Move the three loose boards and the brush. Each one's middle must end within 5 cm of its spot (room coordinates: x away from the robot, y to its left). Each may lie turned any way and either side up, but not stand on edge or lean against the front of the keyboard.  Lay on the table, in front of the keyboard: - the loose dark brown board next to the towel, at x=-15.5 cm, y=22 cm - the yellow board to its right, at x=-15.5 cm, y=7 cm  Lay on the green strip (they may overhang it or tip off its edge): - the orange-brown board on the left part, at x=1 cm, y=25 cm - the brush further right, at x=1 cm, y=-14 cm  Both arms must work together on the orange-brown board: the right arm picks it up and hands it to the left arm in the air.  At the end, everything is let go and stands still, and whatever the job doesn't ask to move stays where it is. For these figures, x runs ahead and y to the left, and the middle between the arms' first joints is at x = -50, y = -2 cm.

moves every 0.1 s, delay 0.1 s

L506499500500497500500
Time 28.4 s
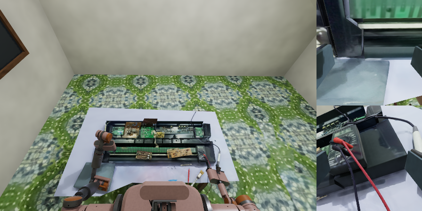C548 R611796367500536593594531488078e616771214 L406793384500600502600500500078e401774324

L510495500500493500500
L520493500501488499500
L527491500501484499500
L537491500501479498500
L543490500501475498500
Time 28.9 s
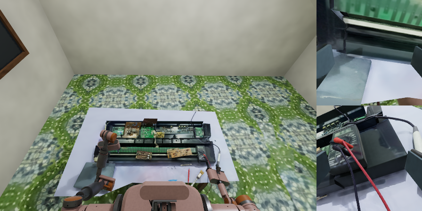C548 R611796367500536593594531488078e616770214 L417791384501600503597499526078e410774324

L547492499501475498500e533497503
L547493499501474498500e528496501
L546496499501475499500
L546497500501475499500
L548498499501475498500e529496497
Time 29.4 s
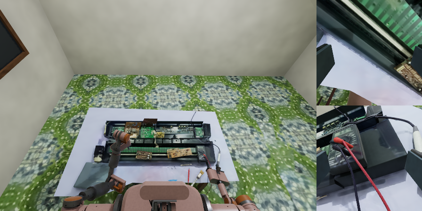C548 R611796367500537593594531488078e616770214 L441788384501600505572496570078e428772325

L547499498501474498500e510497502
L545500499501475499500
L544500499501475499500
L543501499501476499500e498493511
L542503499501478499500e497492513
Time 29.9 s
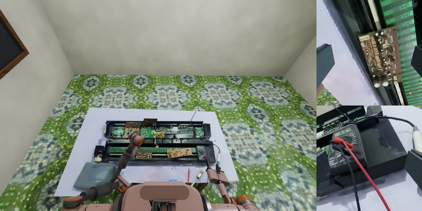C548 R611796367500537593594531488078e616771214 L466789383501600507527493596078e435770325

L532510501501484499500
L522517502500489500500
L511518501500494500500e490502502
L502516501e482502505
L497509501
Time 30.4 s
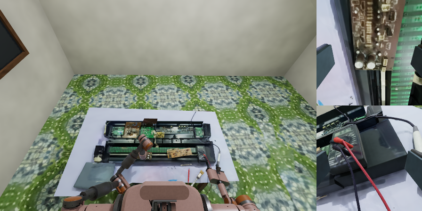C548 R611796367500537593594531488078e616771214 L477797384501600508509492599078e434769327

L497502501
L498498501
L499498501
L499498501
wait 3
L500506501
L501511502
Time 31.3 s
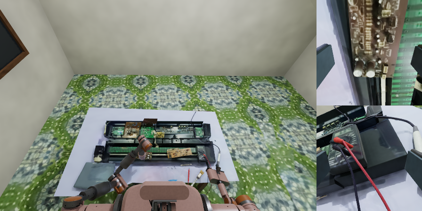C548 R611796367500537593594531488078e616771214 L476798384500600508509492599078e430770328

L501517504e482500505
L501522504e477500507
L498518503
L498512502
L499509501e484497507
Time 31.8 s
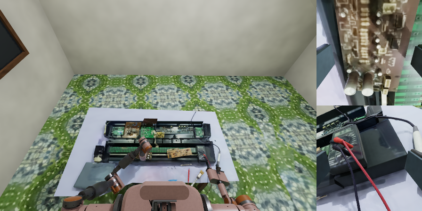C548 R611796367500537593594531488078e616771214 L477806386501600508509492599078e424770329

L500507500e481495510
L498503501
hold
hold
hold
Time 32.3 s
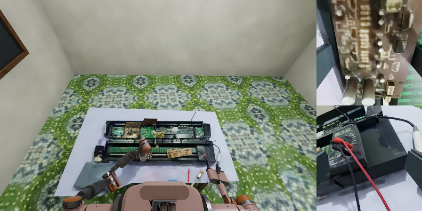C548 R611796367500537593594531488078e616771214 L477808386501600508509492599078e420769331

L500500500501500500492
L500500500501500500492
L500500500500500500484
L500500500500500500484e494496505
L500500500500500500484e493497505
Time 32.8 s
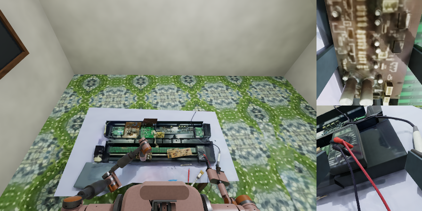C548 R611796367500537593594531488078e616771214 L477808386500600508509492599069e420769332

L499500500500500500492
L500500500500500500492
L500500500500500500492
R496495503499500500500 L500492500
R492490507498499499500 L500485500
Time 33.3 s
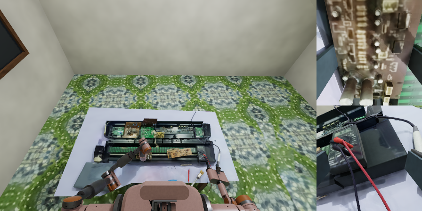C548 R610797366500538592594531487078e614773217 L476808386500600508509492599069e419768333

R484481514496498499500 L499481499
R478475518495498499500 L498481497e495490511
R468472527494497499500 L489486487498500500490e487497504
R460474534492496498500 L481491478
R453480539492496498500 L470497467497500500490
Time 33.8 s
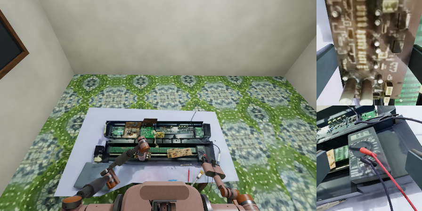C548 R597787377496550587596526489078e601782237 L472800381500600507509493599069e415768333

R450487542492496498500 L465500459497500500490
R448494542492496498500e477512579 L462502456497500500490
R447499542492496499500e487506575 L462503454497500500490
R448501541491495497500 L468510462e484522465
R447500541491495497500 L475517471498500500490e488521464
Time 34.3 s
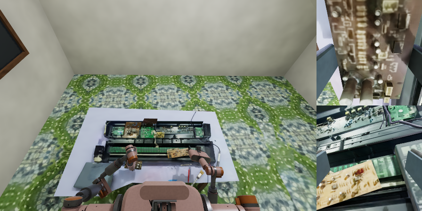C548 R572786397494563577597521491078e586788275 L454801360500600502509498600069e403776321

R447500541491495498500e488488569 L486529482
R448501541491495498500e497485569 L494536491
R450501541492495496500 L496534496
R449501541491496497500 L498529498e496507483
R447502540491496498500e488468561 L499521499e500506487
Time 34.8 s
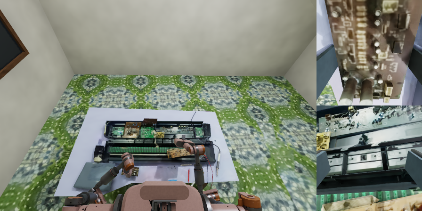C548 R543788420491577564599516495078e576777310 L450817355500600500509500600069e398783308

R448501540491496498500e494463562 L500515499
R452502540491495496500 L500507499
R451502539491495497500
R457510534492496498500e488453544
R465517530494497499500e496456539
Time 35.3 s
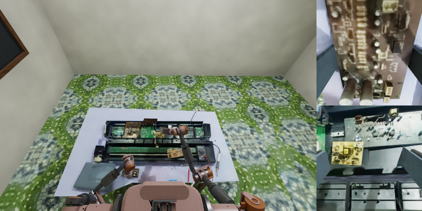C548 R520791437489585551599512500078e570761332 L451820355500600500509500600069e398784306

R481526522497498498500
R491532515
R496528507
R499520503
R500509502
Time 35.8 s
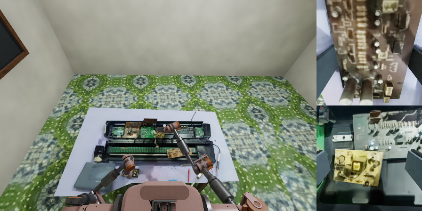C548 R516804444491587548599510501078e568751340 L451820355500600500509500600069e397784306

R500502501e503497504
Re503497504
hold
hold
hold
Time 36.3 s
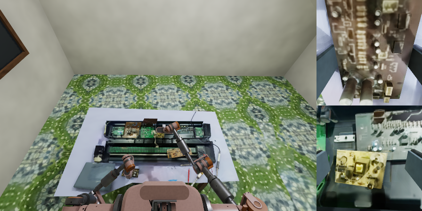C548 R515804444490587549599511501078e569750341 L451820355500600500509500600069e397784306

hold
R499502500499500500492 L500500501500500500514
R497504500499501500492 L500500500500500500510
R496505500500503500484 L500492500
R494506500500503500484 L500485500
R495510501500502499484 L501475503499502497500
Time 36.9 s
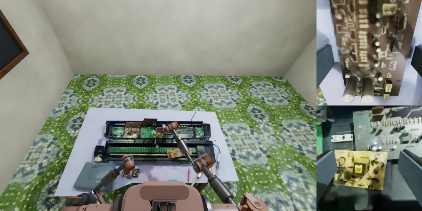C548 R514807444492587548599511497058e568749342 L450818355499600500509500600078e398783307

R496511502501502499484 L501467505499503494500
R498511502501501499484 L501462513498504490500
R499510502500501500487 L501462518498506487500e508492518
R500507501500500500493 L500467531498506486500e506488522
R501505501 L500472540497505485500
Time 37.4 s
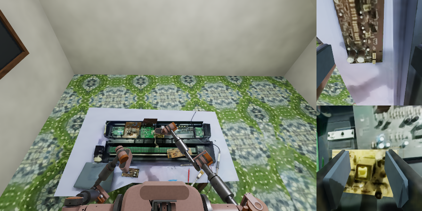C548 R512812445493587549599511495033e569747344 L450800362517598495519501598078e400779315

R500504501 L499479539497504488500
R500504501 L498484533498503490500
R500504501 L499490522499502493500
R500503501 L499493515499501496500
L500497507
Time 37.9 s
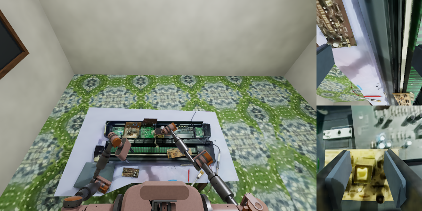C548 R512813445493587549599510496033e569746344 L450793376533594490525501597078e400774324

L500499503
hold
hold
hold
R500500500500500500492
R500500500500500500492
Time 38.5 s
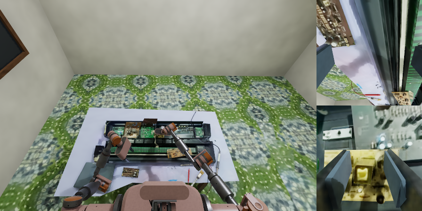C548 R512813445493587549599510496028e569746345 L450793377533594490525501597078e400773325

R500500500500500500484
R500500500500500500484
R501500500500500500488
R500500500500500500489
R500500500500500500493
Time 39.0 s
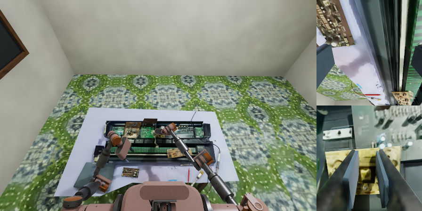C548 R512813445493587549599510496016e569746345 L450793377533594490525501597078e400773325

R501494499500500500493
R502488498500500500493
R507483497
R512481497
R513472496500499500490
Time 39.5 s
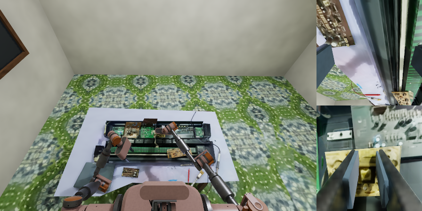C548 R515808444494587549599510495016e572748345 L450793377533594490525501597078e400773325

R511464493500497500490
R503465486500495501490
R497471480500495501490
R488483464500494501490
R481490452500493501490
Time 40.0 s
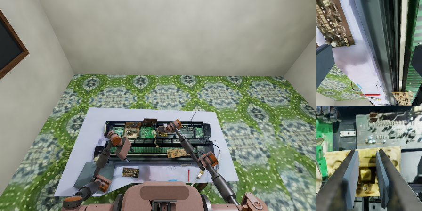C548 R515793434489587547599511503016e578753343 L450793377533594490525501597078e400773325

R478497444500492500490
R476500441500492500490
R475501439500492501490
R475500439500491501490e504517484
R475500440500491501490e504513488
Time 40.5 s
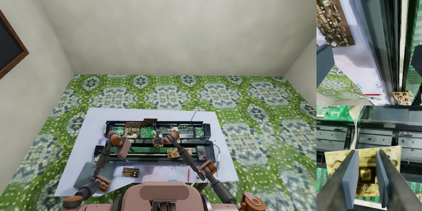C548 R502792401480587544597512519016e578765332 L450793377533594490525501597078e400773325

R476501441500491500490
R476501440500492500490
R474500439500492500490
R475504441500492500490e496507489
R477509444499492501490e498507491
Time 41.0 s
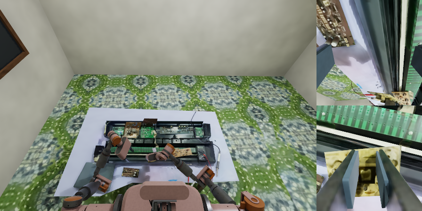C548 R491793374475588541594513530016e577771325 L450793377533594490525501597078e400773325

R484520458500493500490
R488529470500496500490
R494540484
R498546494
R502541498
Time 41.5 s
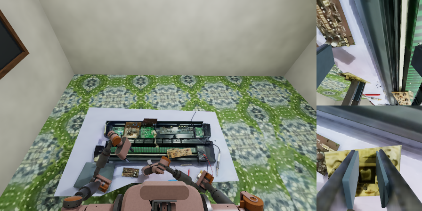C548 R485808361471587540592513538016e579776318 L450793377533594490525501597078e400773325

R502532498
R501522499
R501516500
R501509500
R501505500e499503494
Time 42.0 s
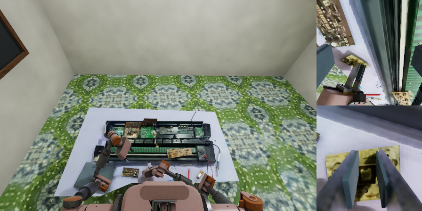C548 R484817360470587540591514538016e582779314 L450793377533594490525501597078e400773325

R501503500e499502495
R502502499
R502502499
R502502500
R502502500
R502502500
R502502500
R502502499
R502502500
R502502500
R502502500
R502502500500500499515
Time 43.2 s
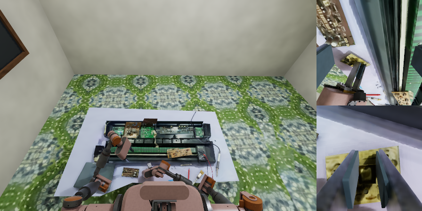C548 R484817360470587540591514538016e582780313 L450793377533594490525501597078e400773325

R501501499500500499515
R500492499500500500506
R502484498
R503471499500494498540
R505461502499489496540
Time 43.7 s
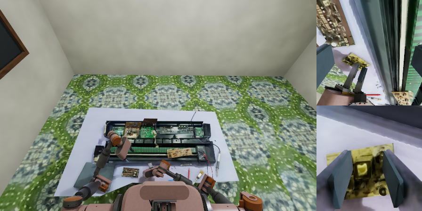C548 R487814359473588538591511540050e582777317 L450793377533594490525501597078e400773325

R512456506499486494528
R517454509499483493508
R532463515499479492500
R547472521499477490500
R559485526499478490500
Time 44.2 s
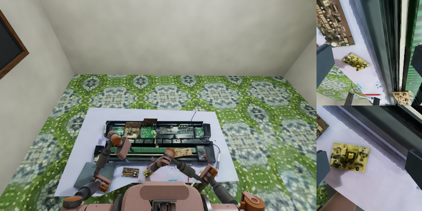C548 R500795365475593526572500570078e588768331 L450793377533594490525501597078e400773325

R563493527499479490500
R565497527498479490500
R565497526498478490500
R565498526499479490500
R566498527499479489500e536489505
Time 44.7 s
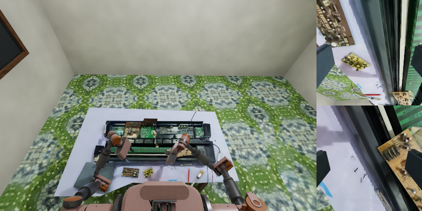C548 R535792379485598514530491595078e613759342 L450793377533594490525501597078e400773325

R565498527498479489500e531491502
R564498526498480490500
R559499523499481491500
R554500521499484492500
R541507517499488494500e514501495
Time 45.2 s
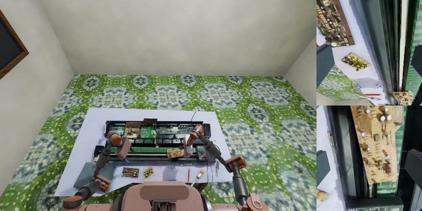C548 R563792390497600508494492600078e626754344 L450793377533594490525501597078e400773325

R531513514499492495500e505509491
R514517506499496498500
R504517502
R501510501
R500503500e496505497
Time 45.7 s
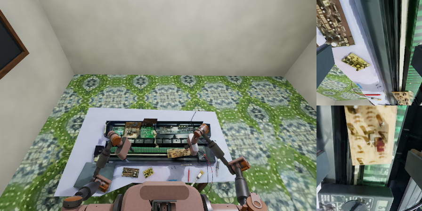C548 R571799393500600507486493599078e630755341 L450793377533594490525501597078e400773325

Re495504498
hold
hold
hold
R502508503501499499500
R504516506
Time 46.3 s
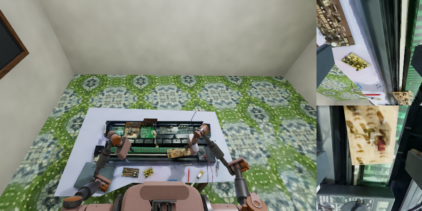C548 R571799394500600508486492599078e629757340 L450793377533594490525501597078e400773325

R503520505
R502520503500499500500e495512491
R501515501e493512491
R500510500
R499505500
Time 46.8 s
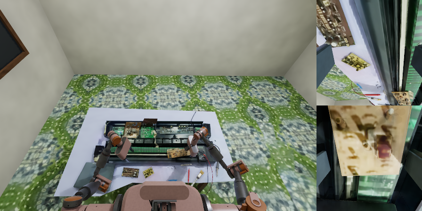C548 R572808395501600508484492598078e629760337 L450793377533594490525501597078e400773325

hold
hold
hold
hold
R500500500500500500492
R500500500500500500492
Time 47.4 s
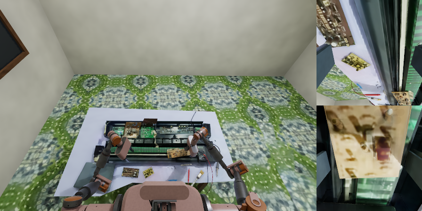C548 R572808396501600508484492598073e628761337 L450793377533594490525501597078e400773325

R500500500500500500484
R500500499500500500484
R500500499499500500484
R500500500500500500484
R500500500500500500492
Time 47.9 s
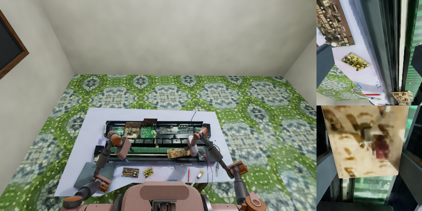C548 R572808396501600508485492599060e628761337 L450793377533594490525501597078e400773325

R500500500500500500492
R500500500500500500492
R499491500 L505498501
R498483499500501500490 L511495502
R490472498499504500490 L520491503500500499500
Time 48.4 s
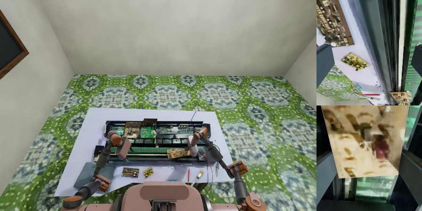C548 R572804395502600507487493599060e624760339 L453791378533594490525501597078e403772327

R483464496499507500490 L527489504500501498500
R467467492499509501490e463498512 L535485505500501498500
R456474489499510501490e452501509 L542483506500500498500
R442486484498511502490 L548480507500501497500e520484520
R435494482498512502490 L550479508500501497500e518480522
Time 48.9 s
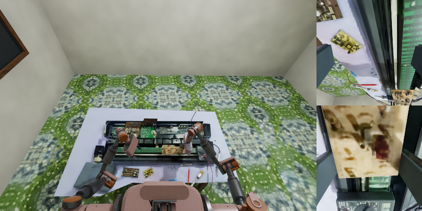C548 R555792390502600505504495600060e610758343 L471784380537592490525501597078e412767333

R433498481497511501490 L550480508500501498500
R435499480497510501490 L551480507500501497500
R444500483498509501490e450499493 L547486505e516480517
R454500486499507501490e458498493 L544493504500500498500e509481516
R468500490499505500490 L533504502
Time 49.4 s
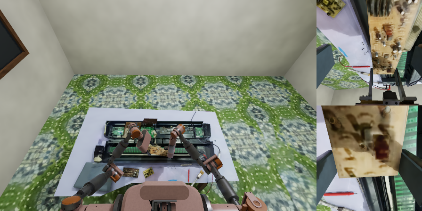C548 R525792382500600501523499597060e586757342 L496776384541591489526499597078e421759341

R479500493499503500490 L524512500
R489499497 L516513499e493495505
R497499500 L510510498e485493508
L502506499
L500502500
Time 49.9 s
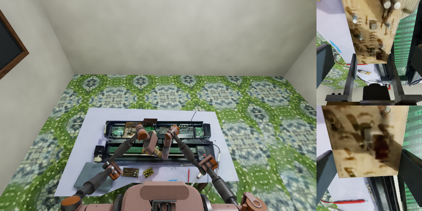C548 R520792380500600500526500597060e580757341 L503781383541591489526499597078e421756344

hold
hold
L502508500499499500500
L504517500499498500500
L507524499500498500500e490504498
L509527498500498500500e488503499
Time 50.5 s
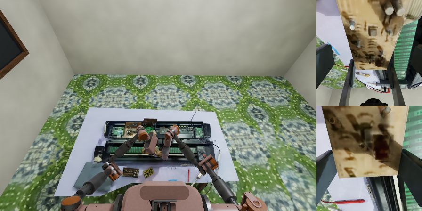C548 R520792380500600500526500597060e580757341 L506786383542590490524500597078e420757343

L505521498
L504513499
L502506500
L501502500e494496504
Le494496504
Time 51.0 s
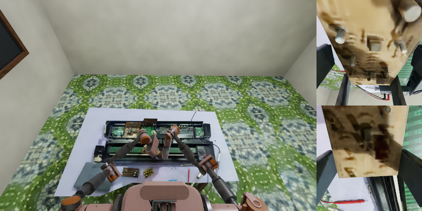C548 R520792380500600500526500597060e580757341 L508793383542590490523500597078e418757343

hold
hold
hold
L500500500500500500492
L500500500500500500492
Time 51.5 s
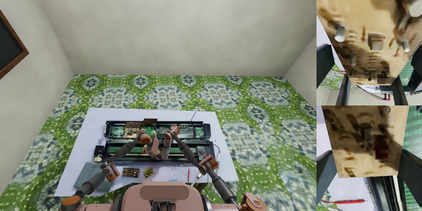C548 R520792380500600500526500597060e580757341 L508793383542590490523500597074e417757344

L500500499500500500484
L500500500500500500484e494496503
L500500500500500500484e494496503
L499500500500500500484
L500500500500500500492
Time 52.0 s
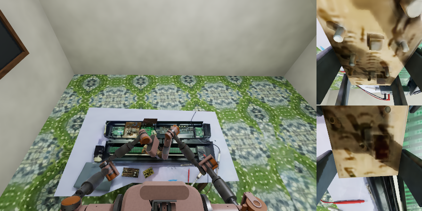C548 R520792380500600500526500597060e580757341 L508793383542590490523500597061e416756345

L500500500500500500492
R500500500500500500518 L500500500500500500492
R500500500500500500518
R507499498500500500507 L492500502500499500490
R514498496 L483500504501497500490e481499501
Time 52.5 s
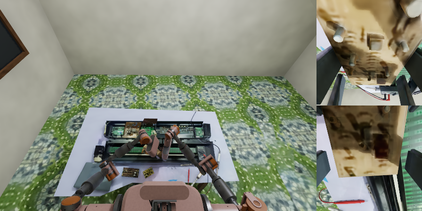C548 R521792380500600500526500597078e582758341 L506793383541591490523500597061e413756344

R526498492500497500500 L469500508501495500490e469502498
R534499489500495500500 L458500511502495500490
R542500484500488500500 L445500514502492499490
R546501481500481500500 L436501516502491499490
R550502479500477500500 L432501517503490500490
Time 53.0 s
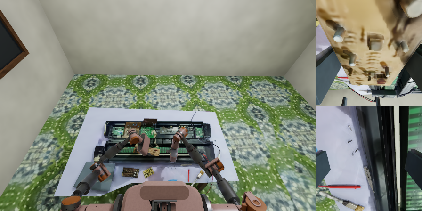C548 R538791373500600500508500600078e596762339 L484793389543590498511497599061e396758340

R551502478500475500500 L432500517503490500490e460510478
R552502478500475500492 L436502516502491500490e466510477
R551503478500475500492 L441504515502491500490
R551502478500475499484 L456512510502494500490
R552502478500475499484 L470519507501496500490
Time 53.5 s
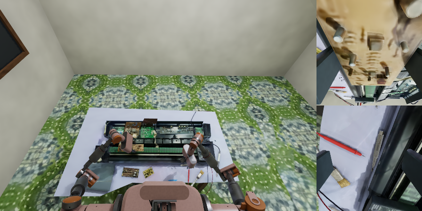C548 R564791362500600499461501592062e622766332 L453795397542590508496493600061e379762331

R550504478500476500484 L484526503
R548506479500478500484 L495529501
R539517483500483500488 L499524499e505512490
R531526487500487500494 L500518499e506510492
R519534491500493499500 L501508500
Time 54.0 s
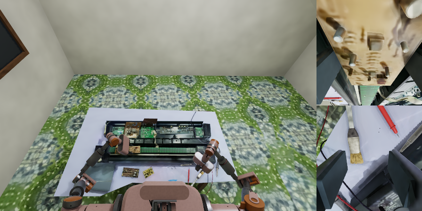C548 R585798353499600500430500571040e644766321 L449807397542590509495493600061e376765325

R509537495500498499500 L501502500
R503529497
R502520498
R500509499
R500503499
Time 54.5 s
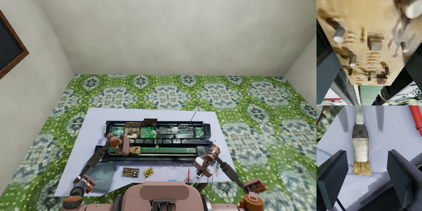C548 R587810352500600500428500569040e651768313 L450807397542590509495493600061e376766325

hold
hold
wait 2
R501503499 L500500500500500500514
R502506499500499500500 L499500500500500500512
R504511498
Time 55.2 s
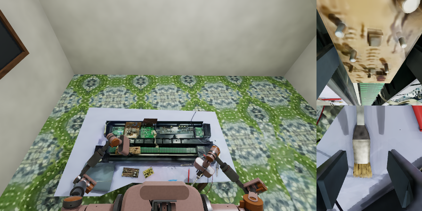C548 R587811351500600500427500569040e651768311 L450807397542590509495493600074e376766325

R505514497500498500500
R504516496 L498492500
R503516497 L496484500
R502513498 L488471497500500500505
R501511499 L481462494500500500505
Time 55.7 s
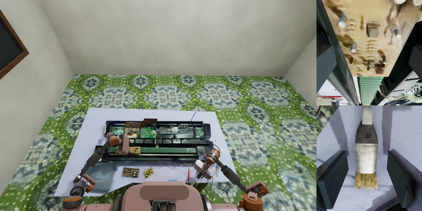C548 R588818350500600500426500568040e653769308 L448801396543590508495494600076e375764325

R500508500 L474463492
R500505500 L472467490
R500504500 L477476492e488496496
R500504499 L485484495e494499496
R500502499 L493493498
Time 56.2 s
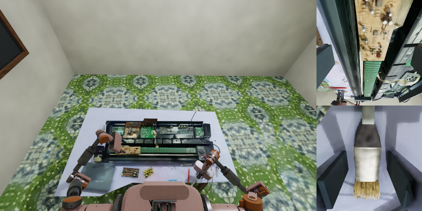C548 R588820350500600500426500568040e654769306 L436787393542590509494493600078e368760325

L498498499
hold
hold
R500501500500499500492
R500501500500499500492
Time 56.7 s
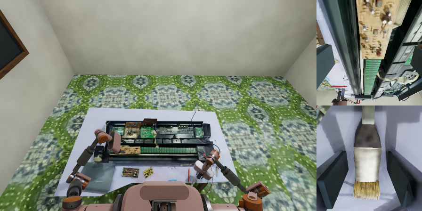C548 R589821350500600500426500568035e654769306 L436786392543590509494493600078e367760325

R500501500500500500484
R500501501500500500484
R498499501501500500484
R499498500500500500485
R500499500500500500492
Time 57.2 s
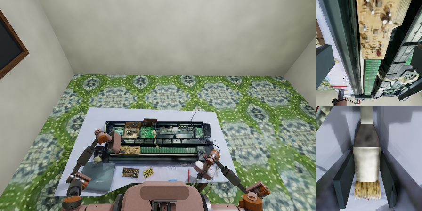C548 R589821350500600500426500568025e654769306 L436786392543590509494493600078e367760325

R500500500500500500492
R500493500500500500492
R500485500
R500473501501505500490
R499463501501509501490
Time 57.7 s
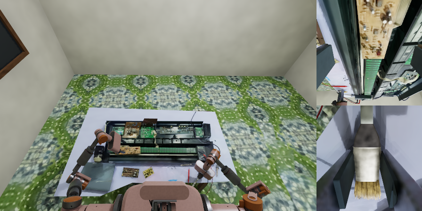C548 R590815349501600500429501570025e653769309 L436786392543590509494493600078e367760325

R496458504501511501490
R494457507502513501490
R483465520502514501490
R473473530502515501490
R463485541502516501490
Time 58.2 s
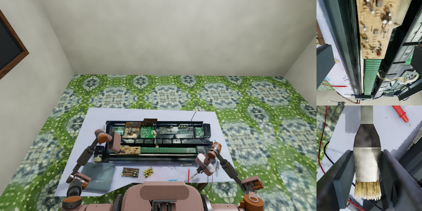C548 R583797356500600502449498586025e642767321 L436786392543590509494493600078e367760325

R458493547502516501490
R456498548501516501490
R456499548501516501490
R456499548502516501490
R456499548502516501490
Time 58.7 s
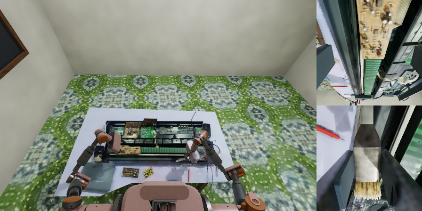C548 R560795384500600506481494598025e618763337 L436786392543590509494493600078e367760325

R461501543501514501490
R465502538501512501490e456489513
R474508527501509500490e465496505
R481514517500507501490
R490521508499503501490
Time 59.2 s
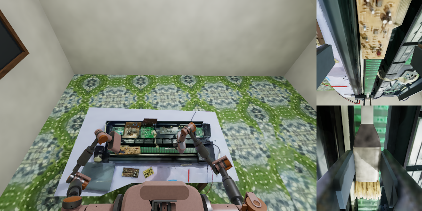C548 R546798398500600508498492600025e603759343 L436786392543590509494493600078e367760325

R497524502
R501521499
R500515499
R500508500
R500503500e496503497
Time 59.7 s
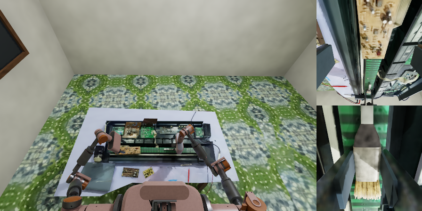C548 R546807399499600507499493600025e601761341 L436786392543590509494493600078e367760325

Re496503497
hold
hold
hold
R500499500500500500520
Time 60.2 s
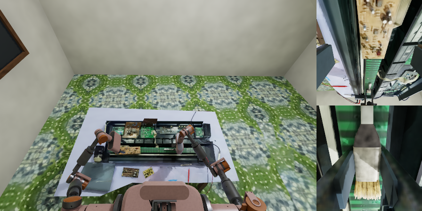C548 R546807400500600508499492600031e601762340 L436786392543590509494493600078e367760325

R500499500500500500520
R500494500500500500508
R500488500
R503477499501500500534
R506470499501500500534
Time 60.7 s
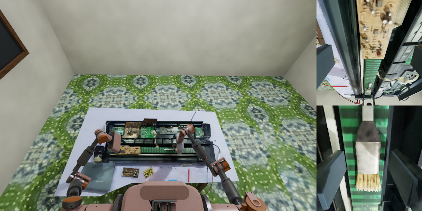C548 R547803399500600507499493600063e602761341 L436786392543590509494493600078e367760325

R516467496500500500515
R528468494
R530474495e513500499
R526479495e509502497
R518486496
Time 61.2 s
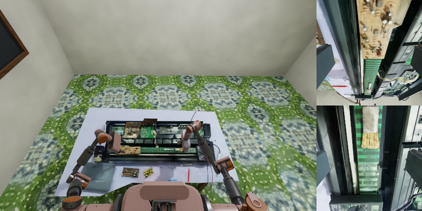C548 R558788396500600507499493600078e606759343 L436786392543590509494493600078e367760325

R512490497
R506495499
R502498500
hold
hold
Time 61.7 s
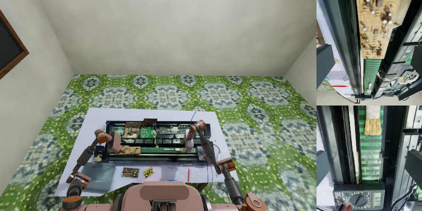C548 R561786396500600507499493600078e608759343 L436786392543590509494493600078e367760325

hold
hold
hold
hold
hold
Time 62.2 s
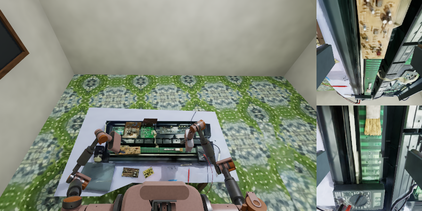C548 R561786396500600507499493600078e608759343 L436786392543590509494493600078e367760325

hold
hold
hold
hold
hold
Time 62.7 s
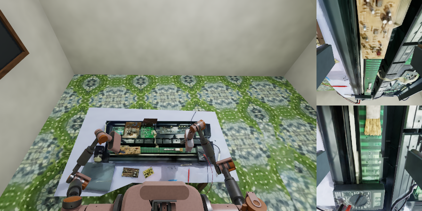C548 R561786396500600507499493600078e608759343 L436786392543590509494493600078e367760325

done
